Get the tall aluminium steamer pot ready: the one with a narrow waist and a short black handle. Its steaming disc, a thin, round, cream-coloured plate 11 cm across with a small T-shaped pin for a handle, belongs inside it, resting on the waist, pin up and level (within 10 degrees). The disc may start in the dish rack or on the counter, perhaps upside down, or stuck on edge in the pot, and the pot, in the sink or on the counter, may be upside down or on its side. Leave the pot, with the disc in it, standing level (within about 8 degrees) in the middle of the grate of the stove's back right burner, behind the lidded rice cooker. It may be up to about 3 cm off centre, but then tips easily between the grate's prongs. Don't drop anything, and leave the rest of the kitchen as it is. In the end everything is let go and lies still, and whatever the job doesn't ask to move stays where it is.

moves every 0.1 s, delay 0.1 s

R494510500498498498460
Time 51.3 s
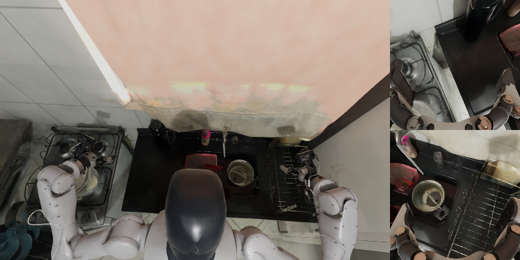C562 R617716325476556580595498530121e621715205 L391718341536560572590497457121e372730236

R488520500496495496460
R478536500492491494460
R471547500489489492460
R467553500487487491460
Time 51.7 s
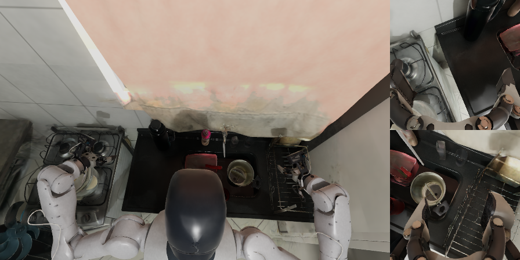C562 R609729325474566571591493540063e622713207 L391718341536560572590497457121e372730236

R466554500487486491473
R465555500487486491488
R464555499487486490500
R464554499487486490500
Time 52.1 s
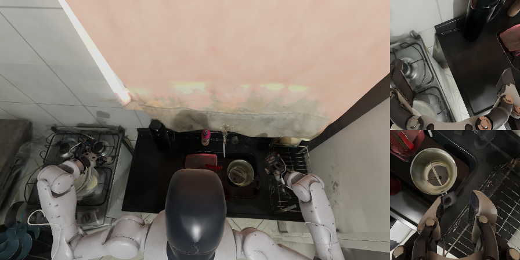C562 R597751326473581552581489558036e626711217 L391718341536560572590497457121e372730236

R464554499487486491500
R468555500487487491500
R471555500487487491500
R478553503488488492500
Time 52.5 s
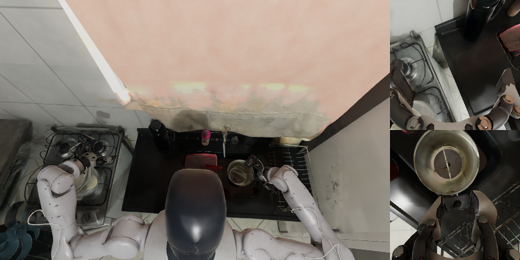C562 R585773326477592532567491573036e629710233 L391718341536560572590497457121e372730236

R484551505489488492500
R490539504492491494500
R492527502494494496500
R496514501497497498500
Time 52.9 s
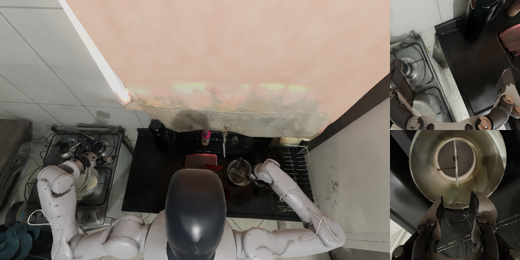C562 R580788328482597519557495582036e629711248 L391718341536560572590497457121e372730236

R498505500
hold
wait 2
R499511502499500500500
R498521505498499501500
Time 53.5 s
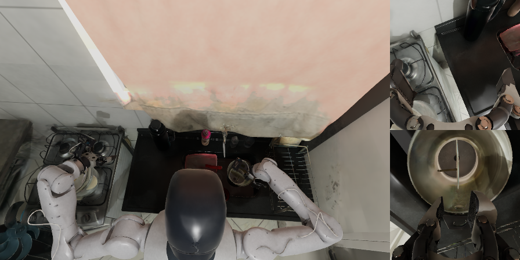C562 R579792329482597517556496583036e628713253 L391718341536560572590497457121e372730236

R497528506497498501500
R496530506
R495528504
R495525502499500501500
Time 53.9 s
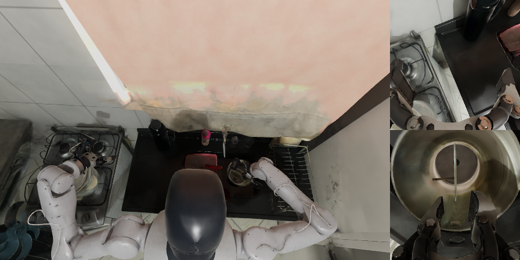C562 R578803332480597515555498584036e627715258 L391718341536560572590497457121e372730236

R496522502
R497519501
R498511500
R499504500
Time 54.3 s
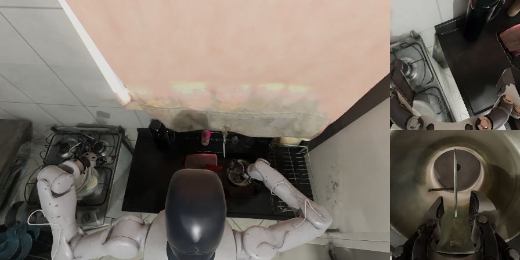C562 R577809332480597515555499584036e626717260 L391718341536560572590497457121e372730236

hold
hold
R500500500500500500464
R500500500500500500464
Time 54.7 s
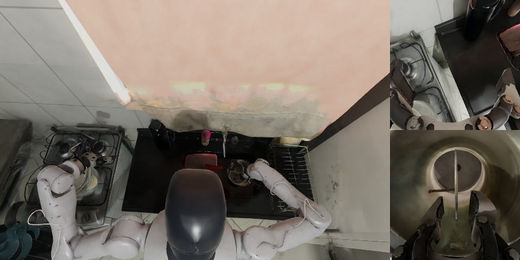C562 R577809333480597515555499584022e626717261 L391718341536560572590497457121e372730236

R500500500500500500479
hold
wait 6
R500492500
R500484500
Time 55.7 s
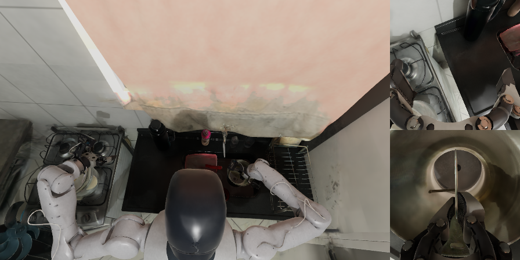C562 R577809332480597514554499584003e626716260 L391718341536560572590497457121e372730236

R500480501
R500480502
R500488501
R500494502
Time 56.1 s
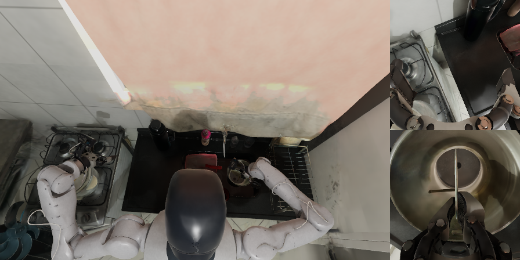C562 R577802332480597514555499584003e626715259 L391718341536560572590497457121e372730236

R500498501
R499498501
hold
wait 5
R500488500499501501498 L510502505501504501460
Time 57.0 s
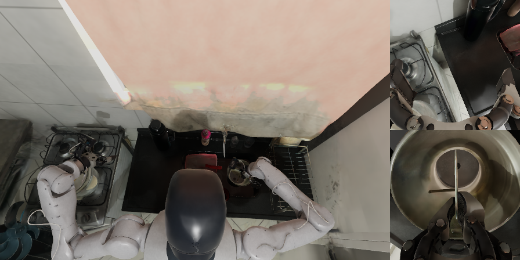C562 R577802332480597514555499584003e627714258 L391718341536560572590497457121e371730236

R500476500499502503498 L520503509502508502460
R501461502501503505498 L536507516502514504460
R501453501500505506498 L548509521503518506460e489473511
R497449503500506509498 L554511522504521507460e488467516
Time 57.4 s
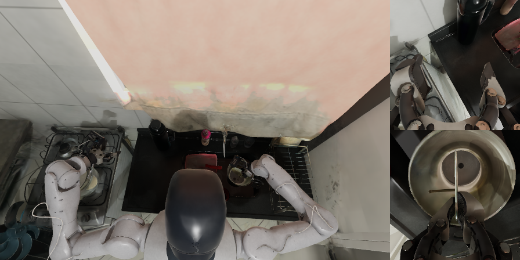C562 R576788332474596513558505581003e628712255 L405719347546558567581504441062e369724240

R493450504501507510498 L555515521503522507473
R479460504500511515498 L555517518502521507488
R463468504499514520498 L555518515503522508500
R454483502498516523498 L556520509504523508500
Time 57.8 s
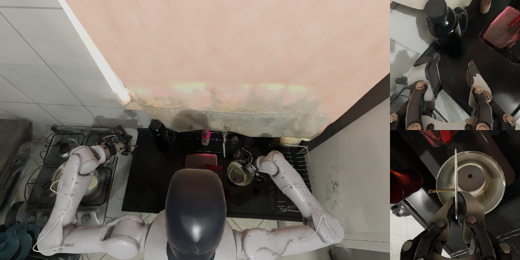C562 R566771333455587518568520571003e629710251 L429724355560559554556517419035e366709249

R450494502498516524498 L554524504503522508500
R449502499496516524498 L554527497503523508500
R449503498495516524498 L553528492503523508500
R449504497496515524498 L551531486503522508500
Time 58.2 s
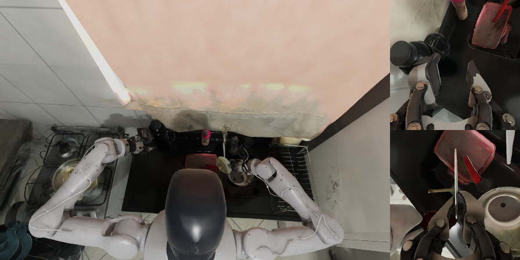C562 R545767336432566532571548552003e629712251 L452733354569562537525527407035e368692263

R448504497496515524498 L550532481503522508500
R446505496495515524498 L549532476503522507500
R445505496495515524498 L548531474503522507500
R445505495496514524498 L546529474503521506500
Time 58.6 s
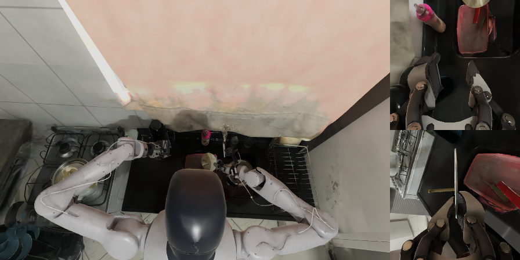C562 R524766338422540549559573534003e627717256 L472745346571568519492534406035e376682277

R444505494496513523498 L544527475503519506500
R456505493496509517498 L532521482502514504500
R467504492497505512498 L522514487501510503500
R484503496498502506498 L510507495500504502500
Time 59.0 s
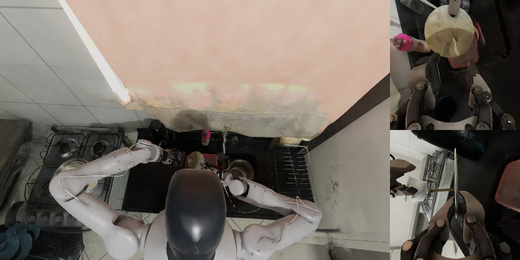C562 R507766338423521561542587524003e622725264 L486754338569572506470536412035e383678288

R493504497 L503501499
R500502500
hold
hold
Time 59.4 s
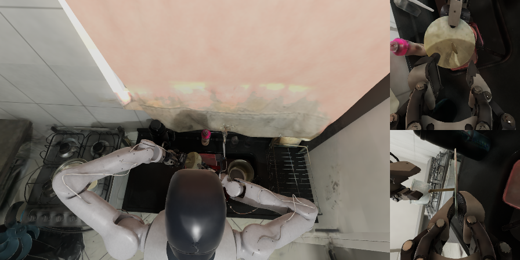C562 R505767337423520560541588523003e621727266 L486754338569572506469536412035e385678290

hold
L507508500498494498500
L513517499495488496500
L515523494495492498500
L515522496496496500500
L515518499
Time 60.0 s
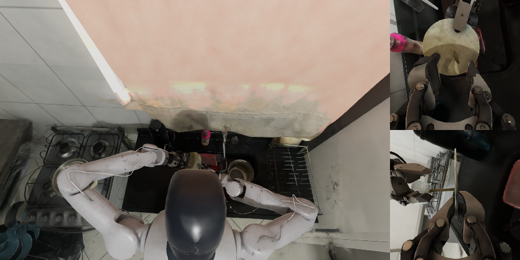C562 R505767337423520560541588523003e621727266 L492761338570570511482532407035e387680294

L514515501
L508509500
L502503499
hold
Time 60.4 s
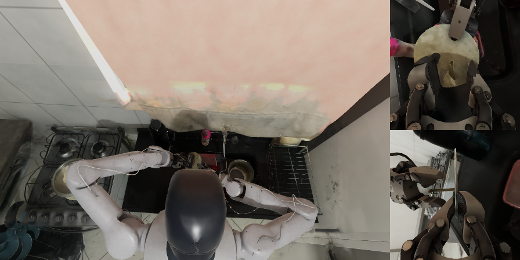C562 R505767337423520560541588523003e621727266 L496765338570571510482531407035e391681298

hold
L501500500501500500465
L501500500501500500465
L500500499500500500479
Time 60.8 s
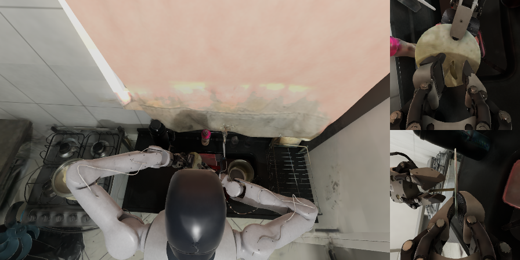C562 R505767337423521560541588523003e621727266 L496765339570570511483532407008e391681298

L500500499500500500492
L500500499500500500492
L500500499500500500492
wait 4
R500500501500501500533
R500500501500501500533
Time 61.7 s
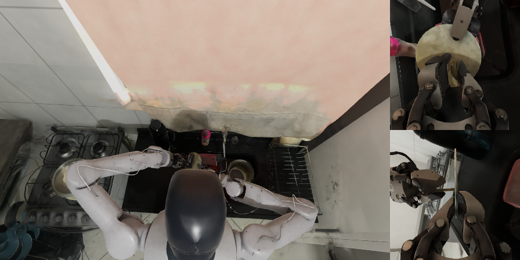C562 R505767338423520561541588522011e621727266 L496765338570571511482532407008e391681297

R499501499500500500523
R499500499500499500506
hold
hold
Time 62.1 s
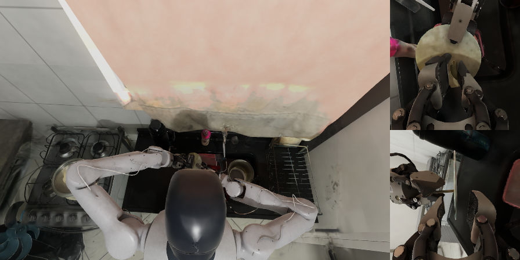C562 R505767337423521560541588522034e622727265 L496765338570571511482532407008e391681297

hold
R510497493
R521495485
R536498483504494493500
R546502484508489486500
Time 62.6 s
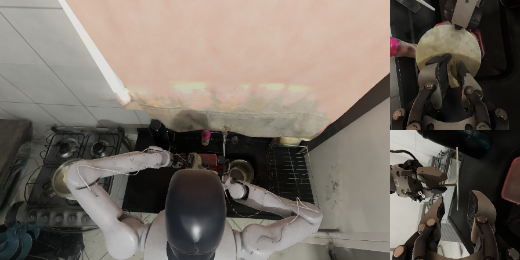C562 R511766331420521556542586527034e625723258 L496765338570571511482532407008e390681296

R552504493512487481500 L488497501499496499493
R551505496513484479500 L476495502498491499493
R551505500514484478500 L458492503496484499493
R551505500514484478500 L446488503495480498493
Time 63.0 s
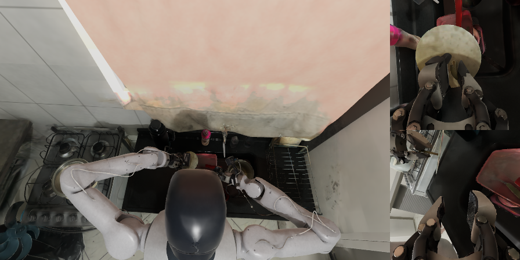C562 R531768327417537541555564554034e629715245 L486763340569570518495529404008e383683288

R548507498514483479500 L440486503495478497493
R547509497514483479500 L440485503495477497493
R545512494514483478500 L440485504496477497493
R544513493514483478500 L440484504496478496493
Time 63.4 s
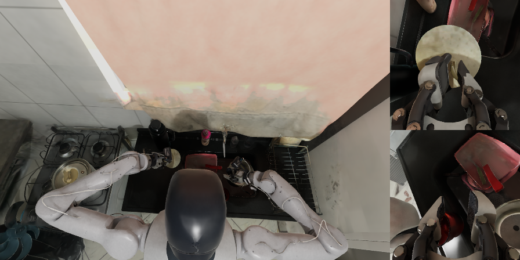C562 R549773324422557527552533579034e630711239 L460758342562571535528522406008e369695265

R541515491513483479500 L440483504496477496493
R540517489513483479500 L440482506496477497493
R538519487513482479500 L441482505496478497493
R536520486513482479500 L439483506497477497493
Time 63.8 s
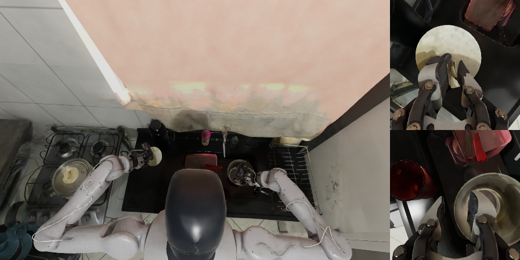C562 R568781318440577521529497596034e630709233 L431751344549572549561512422008e366713243

R534520485513482479500 L438484506497476497493
R533521483513482480500 L437484505496477497493
R527518485510486484500 L439485505496478497493
R521515486507490488500 L442485505496478498493
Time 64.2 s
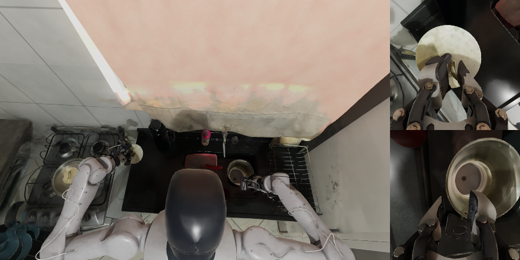C562 R580789313456587523504477597034e629708228 L408746346535574558582506443008e368720236

R510508491503495494500 L458489503497485499493
R502503495 L472492503499491499493
L486497501499495499493
L496499500
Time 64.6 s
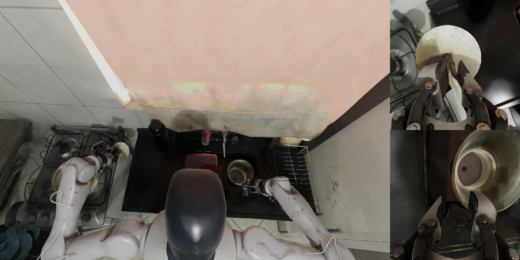C562 R582790311460589523498474596034e629708225 L395743348527575561590502457008e369721235

hold
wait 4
R495512502
R489524503
R486529503
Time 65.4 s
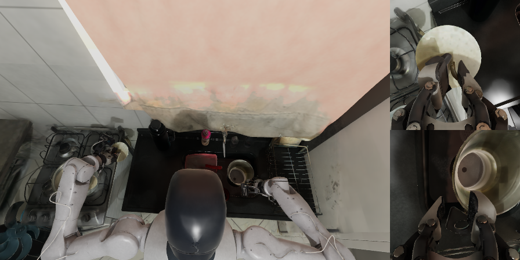C562 R580795312460589524499474596034e629709228 L395743347527575560590502457008e369721235

R487527504
R489524505
R490522504
R494513502
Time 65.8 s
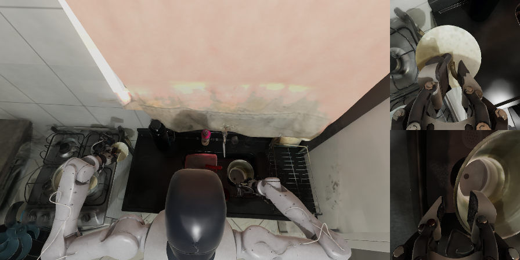C562 R576805314460589524499474597034e630711235 L395743347527575560590502457008e369721235

R498504500
R501500502
R501500502
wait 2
R501500501500500499466
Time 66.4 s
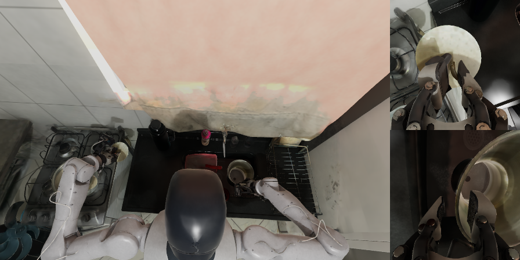C562 R575806314460589523499474597034e630711237 L395743347527575560590502457008e369721235

R501500501500500500466
R499499501500500500479
R500500500500500500492
R500500500500500500492
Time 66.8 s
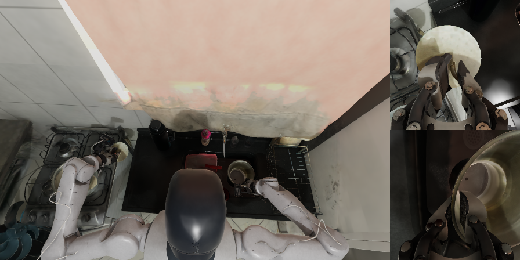C562 R575806314460589523498475597008e630711236 L395743347527575560590502457008e369721235

R500500500500500500492
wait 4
R499486500
R498473499499502500492
R496452502500504500492
R496438503501504500492
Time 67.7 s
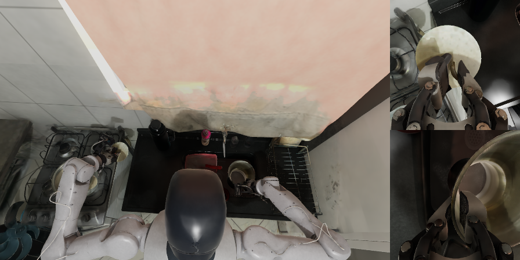C562 R574794312462590520502479598009e629710232 L395743347527575560590502457008e369721235

R495432505502504500492
R497433505502504499492
R495433504501504499492
R493433504501504499492
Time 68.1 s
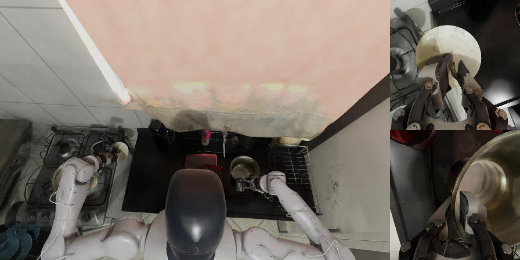C562 R573771311463591520508481598009e629708229 L395743347527575560590502457008e369721235

R479439505
R466444506503499501492
R448460504502495502492
R438475506503493502492
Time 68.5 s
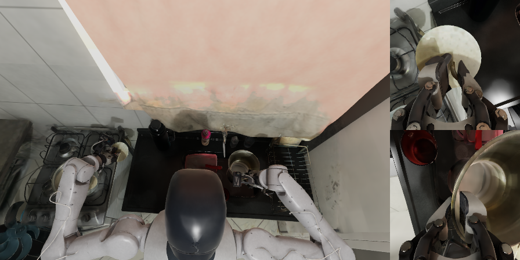C562 R560750313463590522510481598009e629708239 L395743347527575560590502457008e369721235

R429489503502490502492
R428496503502490502492
R429499503502490502492
R428500502502490503492
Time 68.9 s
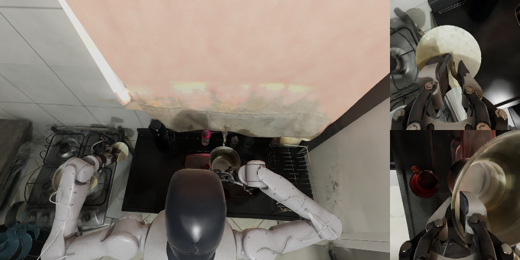C562 R529747315457589519499479598009e622708267 L395743347527575560590502457008e369721235

R428500502502490503492
R428500501501490503492
R428500501501490503492e452489555
R428500502502491503492e448487548
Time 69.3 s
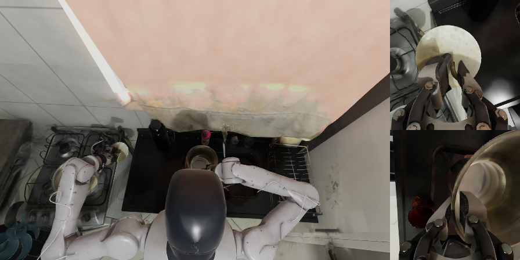C562 R504748316452587514489478597009e608708288 L395743347527575560590502457008e369721235

R430502503503492501492
R429504502502492501492
R434508499501493501492
R441511498501495500492
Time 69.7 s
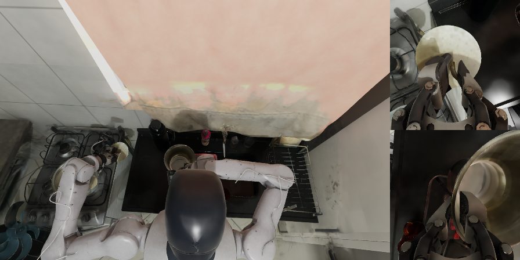C562 R477750318450586512481475595009e587705304 L395743347527575560590502457008e369721235

R448515497501497498492
R451517497501498497492e448496511
R453520497501498497492e448497507
R454520498502498496492
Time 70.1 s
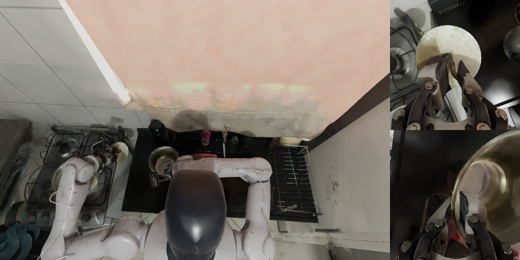C562 R457758318453588511477475594009e566706309 L395743347527575560590502457008e369721235

R463516498502499497492
R471513497502500498492
R484507499
R494501499
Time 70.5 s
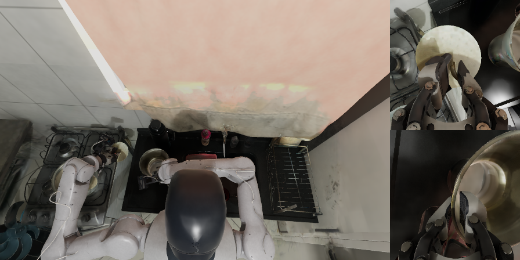C562 R446763317456589513475475594009e553706310 L395743347527575560590502457008e369721235

R498499501
R499498502
R499498502
R499498502
R499498502
R499499501
hold
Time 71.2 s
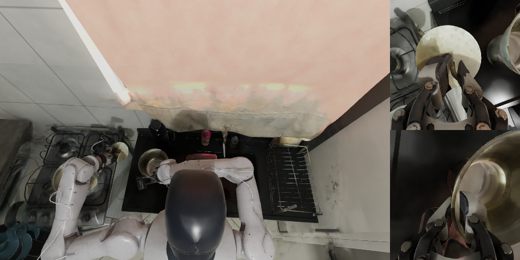C562 R446763318456589513476474594009e552706310 L395743347527575560590502457008e369721235

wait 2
R499505500
R500511500
R501517499
R501518499
R501517499
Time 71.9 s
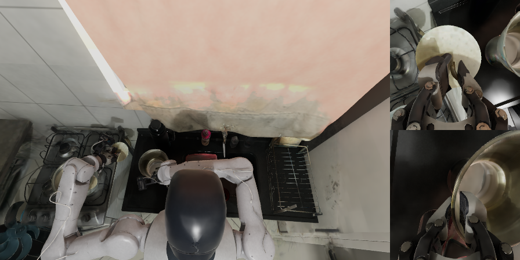C562 R446768318456589513476474593009e552708310 L395743347527575560590502457008e369721235

R501516499
R501510498
R501505498
R500502499
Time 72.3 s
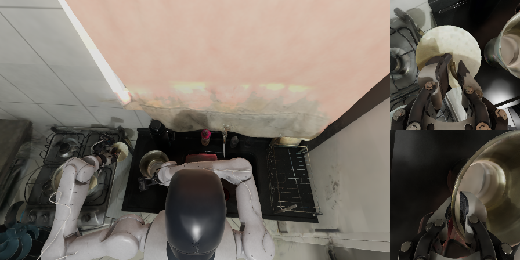C562 R446771318456589513476474593009e552710310 L395743347527575560590502457008e369721235

R500502499
R501502499
R501502499
hold
hold
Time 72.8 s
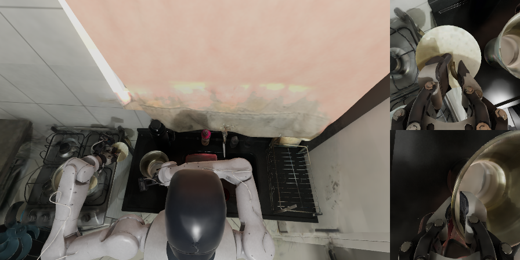C562 R446772318456589513476474594009e552710310 L395743347527575560590502457008e369721235

hold
R500500500500499500527
R500500500500499500527
R501500500499500500520
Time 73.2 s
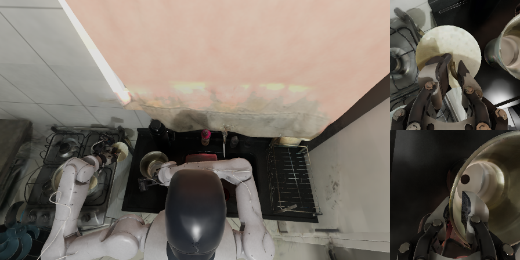C562 R446772318456589513475474593030e552710310 L395743347527575560590502457008e369721235

R501501500499500500505
hold
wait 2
R506489498
R511478497
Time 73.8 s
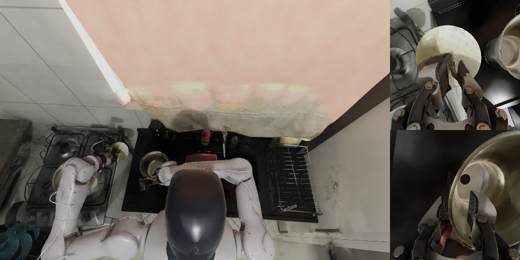C562 R447771317456589512475475594034e554709310 L395743347527575560590502457008e369721235

R522467499501501502500
R532464500501502503500
R548473507500503507500
R559484513499504511500
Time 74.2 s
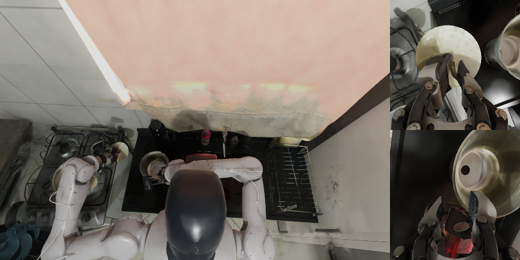C562 R459758316451586512478474594034e569707308 L395743347527575560590502457008e368720235

R567492516498505512500 L510500497499503502493
R567493516498506512500 L521501494497505503493e496487503
R567494516498507512500 L538502490494510504493e494480510
R567494516498506512500 L549504487492513506493
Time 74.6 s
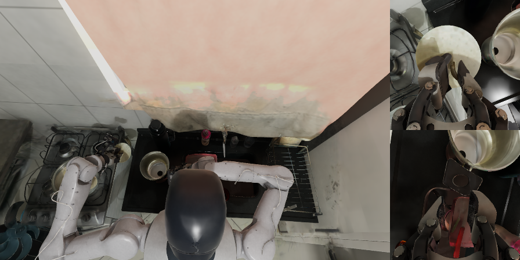C562 R488754322435575513489473596034e603711292 L406743344529580553585504448008e367715240

R566495515498506511500 L555505486492514507493
R564496516498507511500 L557506485491515507493
R548497512499506508500 L557506484491515508493
R534499509499505505500 L556506485491515508493
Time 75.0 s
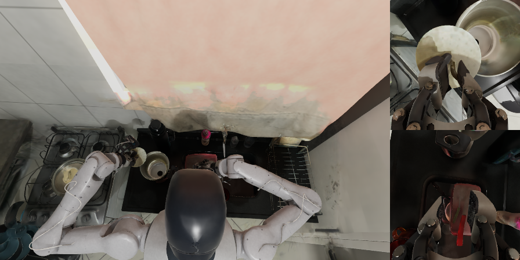C562 R508752326427566516499474597034e619713276 L427745339529587539575504434008e366705250

R515499503 L546514488492514507493
R506501503 L535521492493512506493
L522523494494509504493
L513520498496506503493
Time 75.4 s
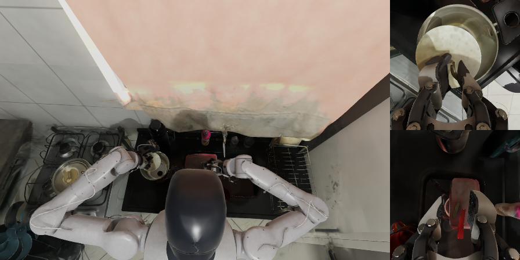C562 R512752327425564517501475597034e622714270 L443751335528593525561503421008e368693263

L505511500498502502493
L501504500
hold
hold
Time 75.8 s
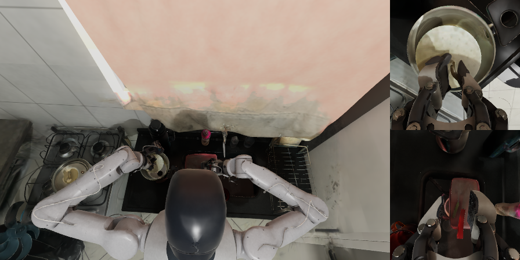C562 R512752327425564517501475597034e622714270 L444754334527594523560503420008e369691267

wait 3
L499513501500500500507
L499525501
L498536498
L498541497
L498538496
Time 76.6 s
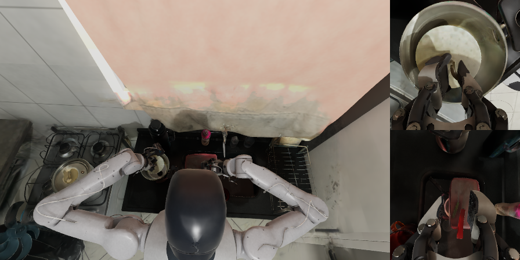C562 R512752327425564517501475597034e622714270 L443767336527593524560504420008e369692268

L499532496
L499524498
L499520498
L500516499
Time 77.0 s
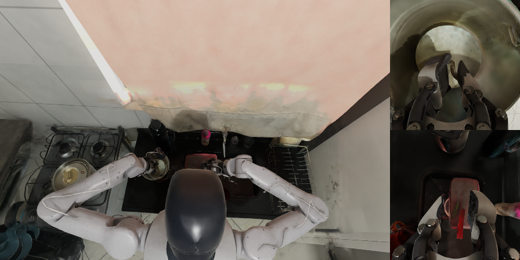C562 R512752327425564517501475597034e622714270 L443777335527593523560503420008e370693270

L500515499
L500509499
L499504499
hold
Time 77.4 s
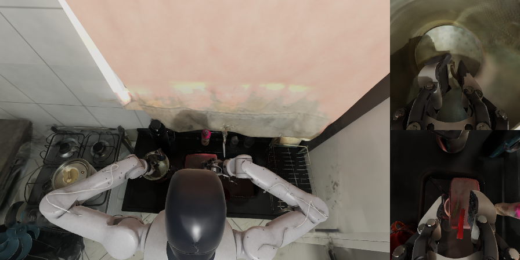C562 R512752327425564517501475597034e622714270 L443781335527594523560503420008e370694272

hold
hold
L499500501500500500524
L499500501500500500524
L500500500500500500516
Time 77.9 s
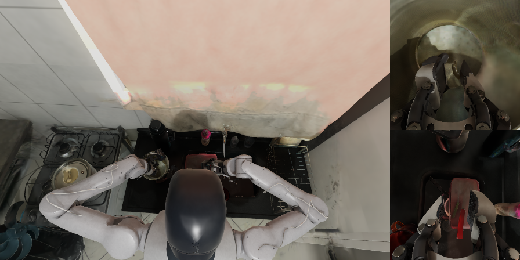C562 R512752327425564517501475597034e622714270 L443781335526594523560503420028e370694272

hold
hold
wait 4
L501486500500495497500
L501473500500491495500
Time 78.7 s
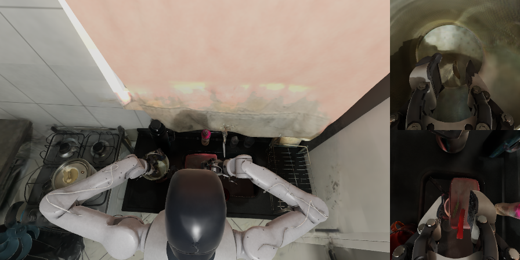C562 R512752327425564517501475597034e622714270 L443780334527593523562501422031e369694269

L499456503502486492500
L498447503502482490500
L482455504503479489500
L465466504503477488500
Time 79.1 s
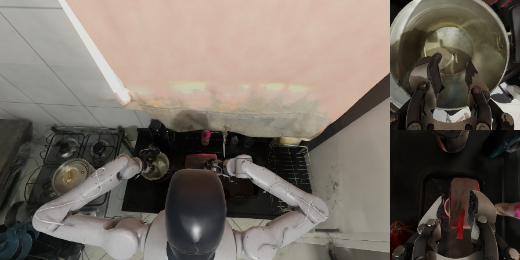C562 R512752327425564517501475597034e622714270 L440762335532589532579493439031e367700257

L454484502501478488500
L450496503502481490500
L463513509501485493500
L480524514500489495500
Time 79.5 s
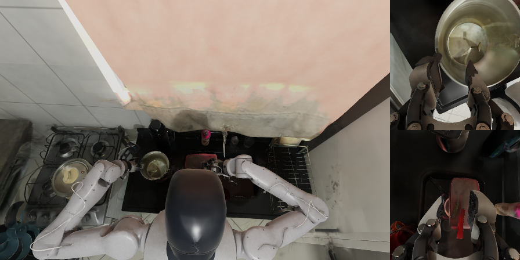C562 R512752327425564517501475597034e622714270 L422760338534584543591482462031e366710242

L497528512499495497500
L505527512
L507523510
L506520507
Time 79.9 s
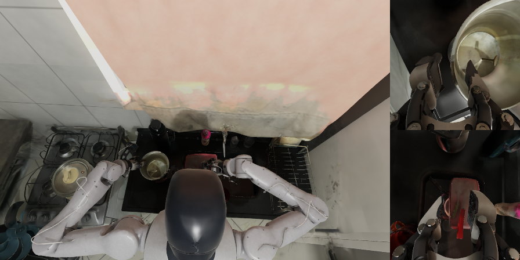C562 R512752327425564517501475597034e622714270 L423770343535583544592479466031e366709244

L503511504
L500504501
hold
hold
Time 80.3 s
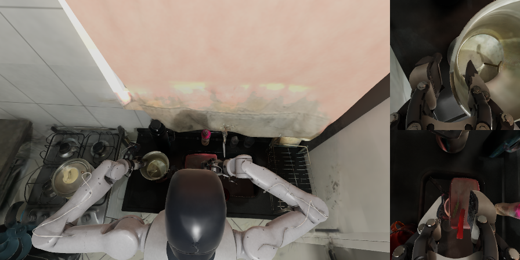C562 R512752327425564517501475597034e622714270 L424773344535583544592479466031e365707247

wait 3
L500500500500500500469
L500500500500500500469
L500500500500500500482
hold
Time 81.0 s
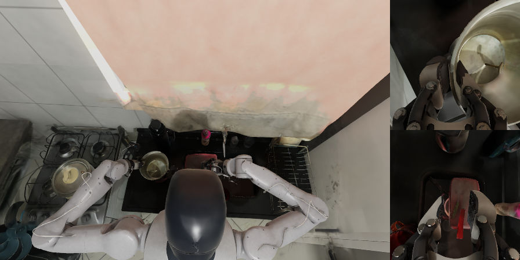C562 R512752327425564517501475597034e622714270 L424773344534583544592479467004e365707247

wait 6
L496489501500499500497
L492478503500497500497
L485460510502494500497
L480450512502494500497
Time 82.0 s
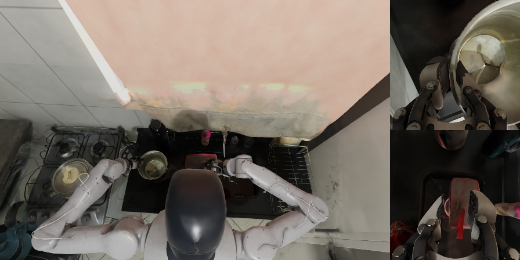C562 R512752327425564517501475597034e622714270 L420764344532584543593479471004e365708246

L471448514503493500497
L463450515503491500497
L454455515503490500497
L449458516503489500497
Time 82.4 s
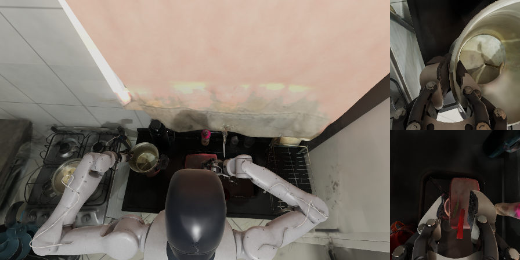C562 R512752327425564517501475597034e622714270 L407748348527584547596480480004e365709245

L443465514502487499497
L442468512502485499497
L441475510501483500497
L442479508502482500497
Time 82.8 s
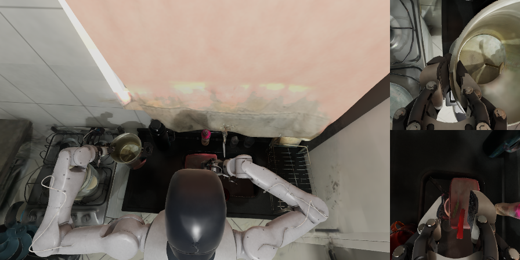C562 R512752327425564517501475597034e622714270 L384737353518584551598479500004e365709246

L441486505501480500497
L441490504501478500497
L442493503501478500497
L444493502502479501497
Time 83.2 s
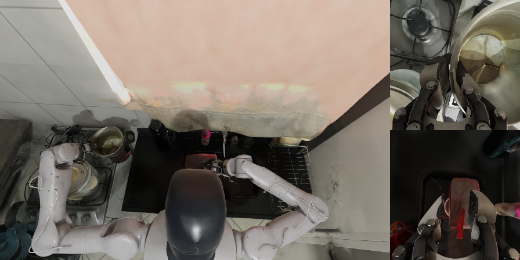C562 R512752327425564517501475597034e622714270 L360734354501584554593479530004e365708246

L458494502502485501497
L472495502501490500497
L487496502501495500497
L495497502
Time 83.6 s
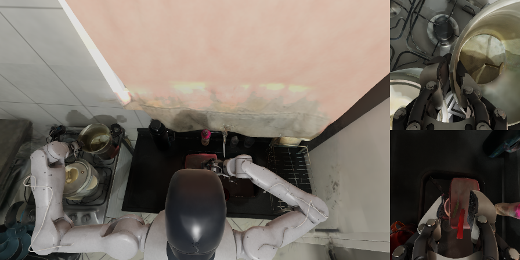C562 R512752327425564517501475597034e622714270 L347733355492584554587479544004e365707247

L499497501
L499497501
L499497501
L499497501
L499497501
L499498501
hold
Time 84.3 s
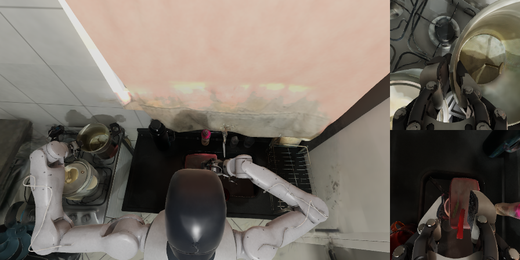C562 R512752327425564517501475597034e622714270 L347733355492583555587479544004e365706248

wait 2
L489500504500499500497
L479501509
L470503512499497500497
L465504513499496500497
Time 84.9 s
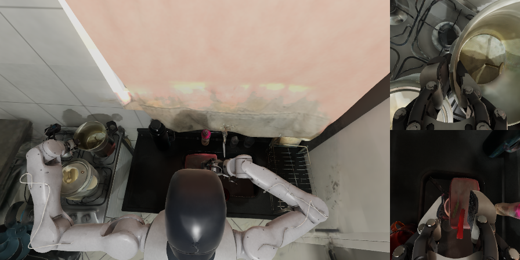C562 R512752327425564517501475597034e622714270 L339732359491583555587479546004e366703252

L463504514499497500497
L463505514499497500497
L466507512499496501497
L470509509498497501497
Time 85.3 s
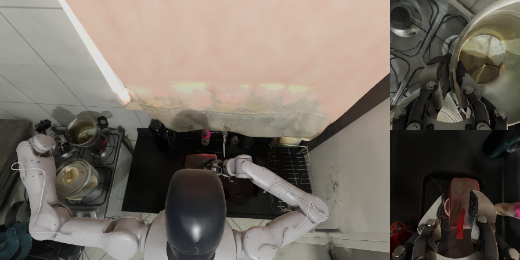C562 R512752327425564517501475597034e622714270 L325733365488582556585479549004e367696260

L482514505
L491516502
L497518499
L499516499
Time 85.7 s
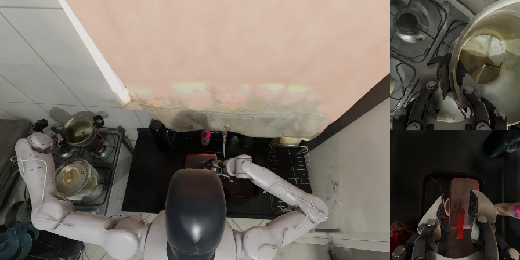C562 R512752327425564517501475597034e622714270 L320738367487583554584480550004e368693265

L500511499
L501506498
L501503499
hold
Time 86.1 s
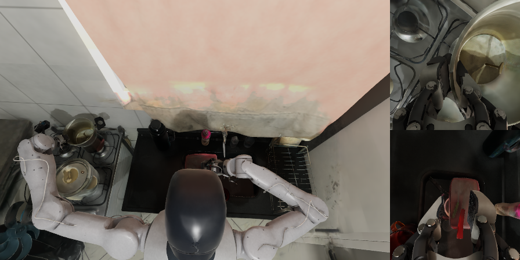C562 R512752327425564517501475597034e622714270 L320740367487583554584480550004e368694265

L500501499500499500537
L500501499500499500537
L500503498499500500527
L499503498499500500508
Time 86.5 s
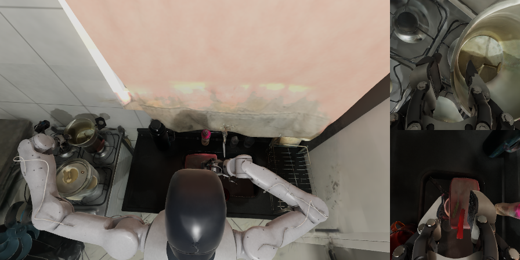C562 R512752327425564517501475597034e622714270 L320740367487583555584480550038e368694265

L499503498
L500502499
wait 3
L502490493
L504479486
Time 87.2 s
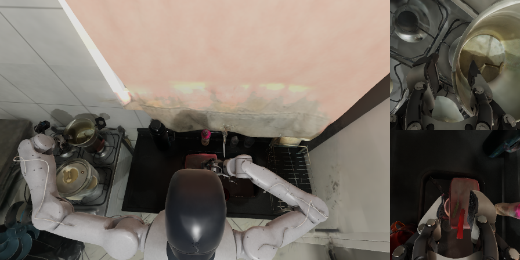C562 R512752327425564517501475597034e622714270 L320739364487584553584481551039e367695262

L505467484
L506463482
L506467485
L505473488
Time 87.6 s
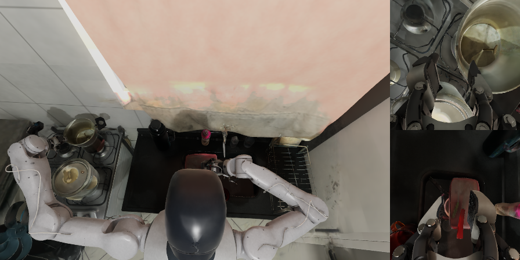C562 R512752327425564517501475597034e622714270 L322728357487584553584481551039e366697258

L502485494
L500494500
hold
hold
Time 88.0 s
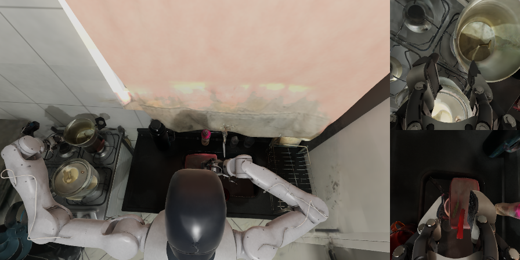C562 R512752327425564517501475597034e622714270 L323724356487583554584480551039e366697256

hold
hold
hold
hold
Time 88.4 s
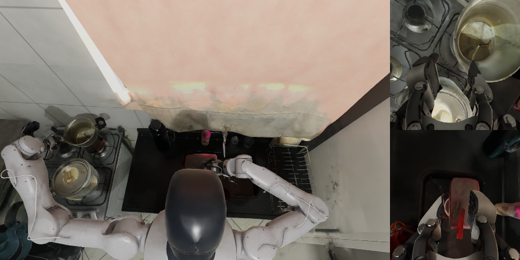C562 R512752327425564517501475597034e622714270 L323724356487583554584480551039e366697256

hold
hold
hold
hold
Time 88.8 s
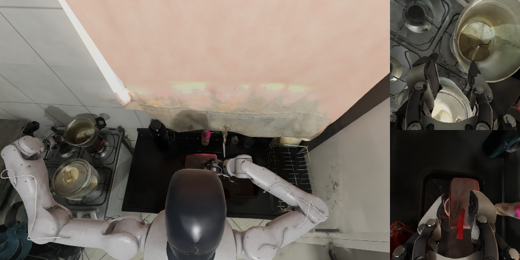C562 R512752327425564517501475597034e622714270 L322724356487583554584480551039e366697256

hold
hold
hold
hold
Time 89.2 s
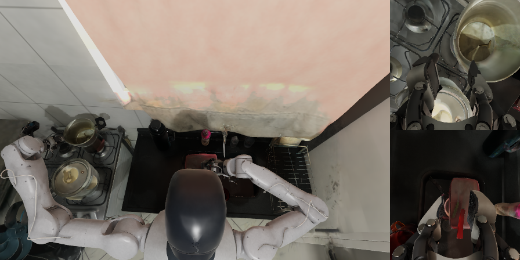C562 R512752327425564517501475597034e622714270 L322724356487583554584480551039e366697256

done
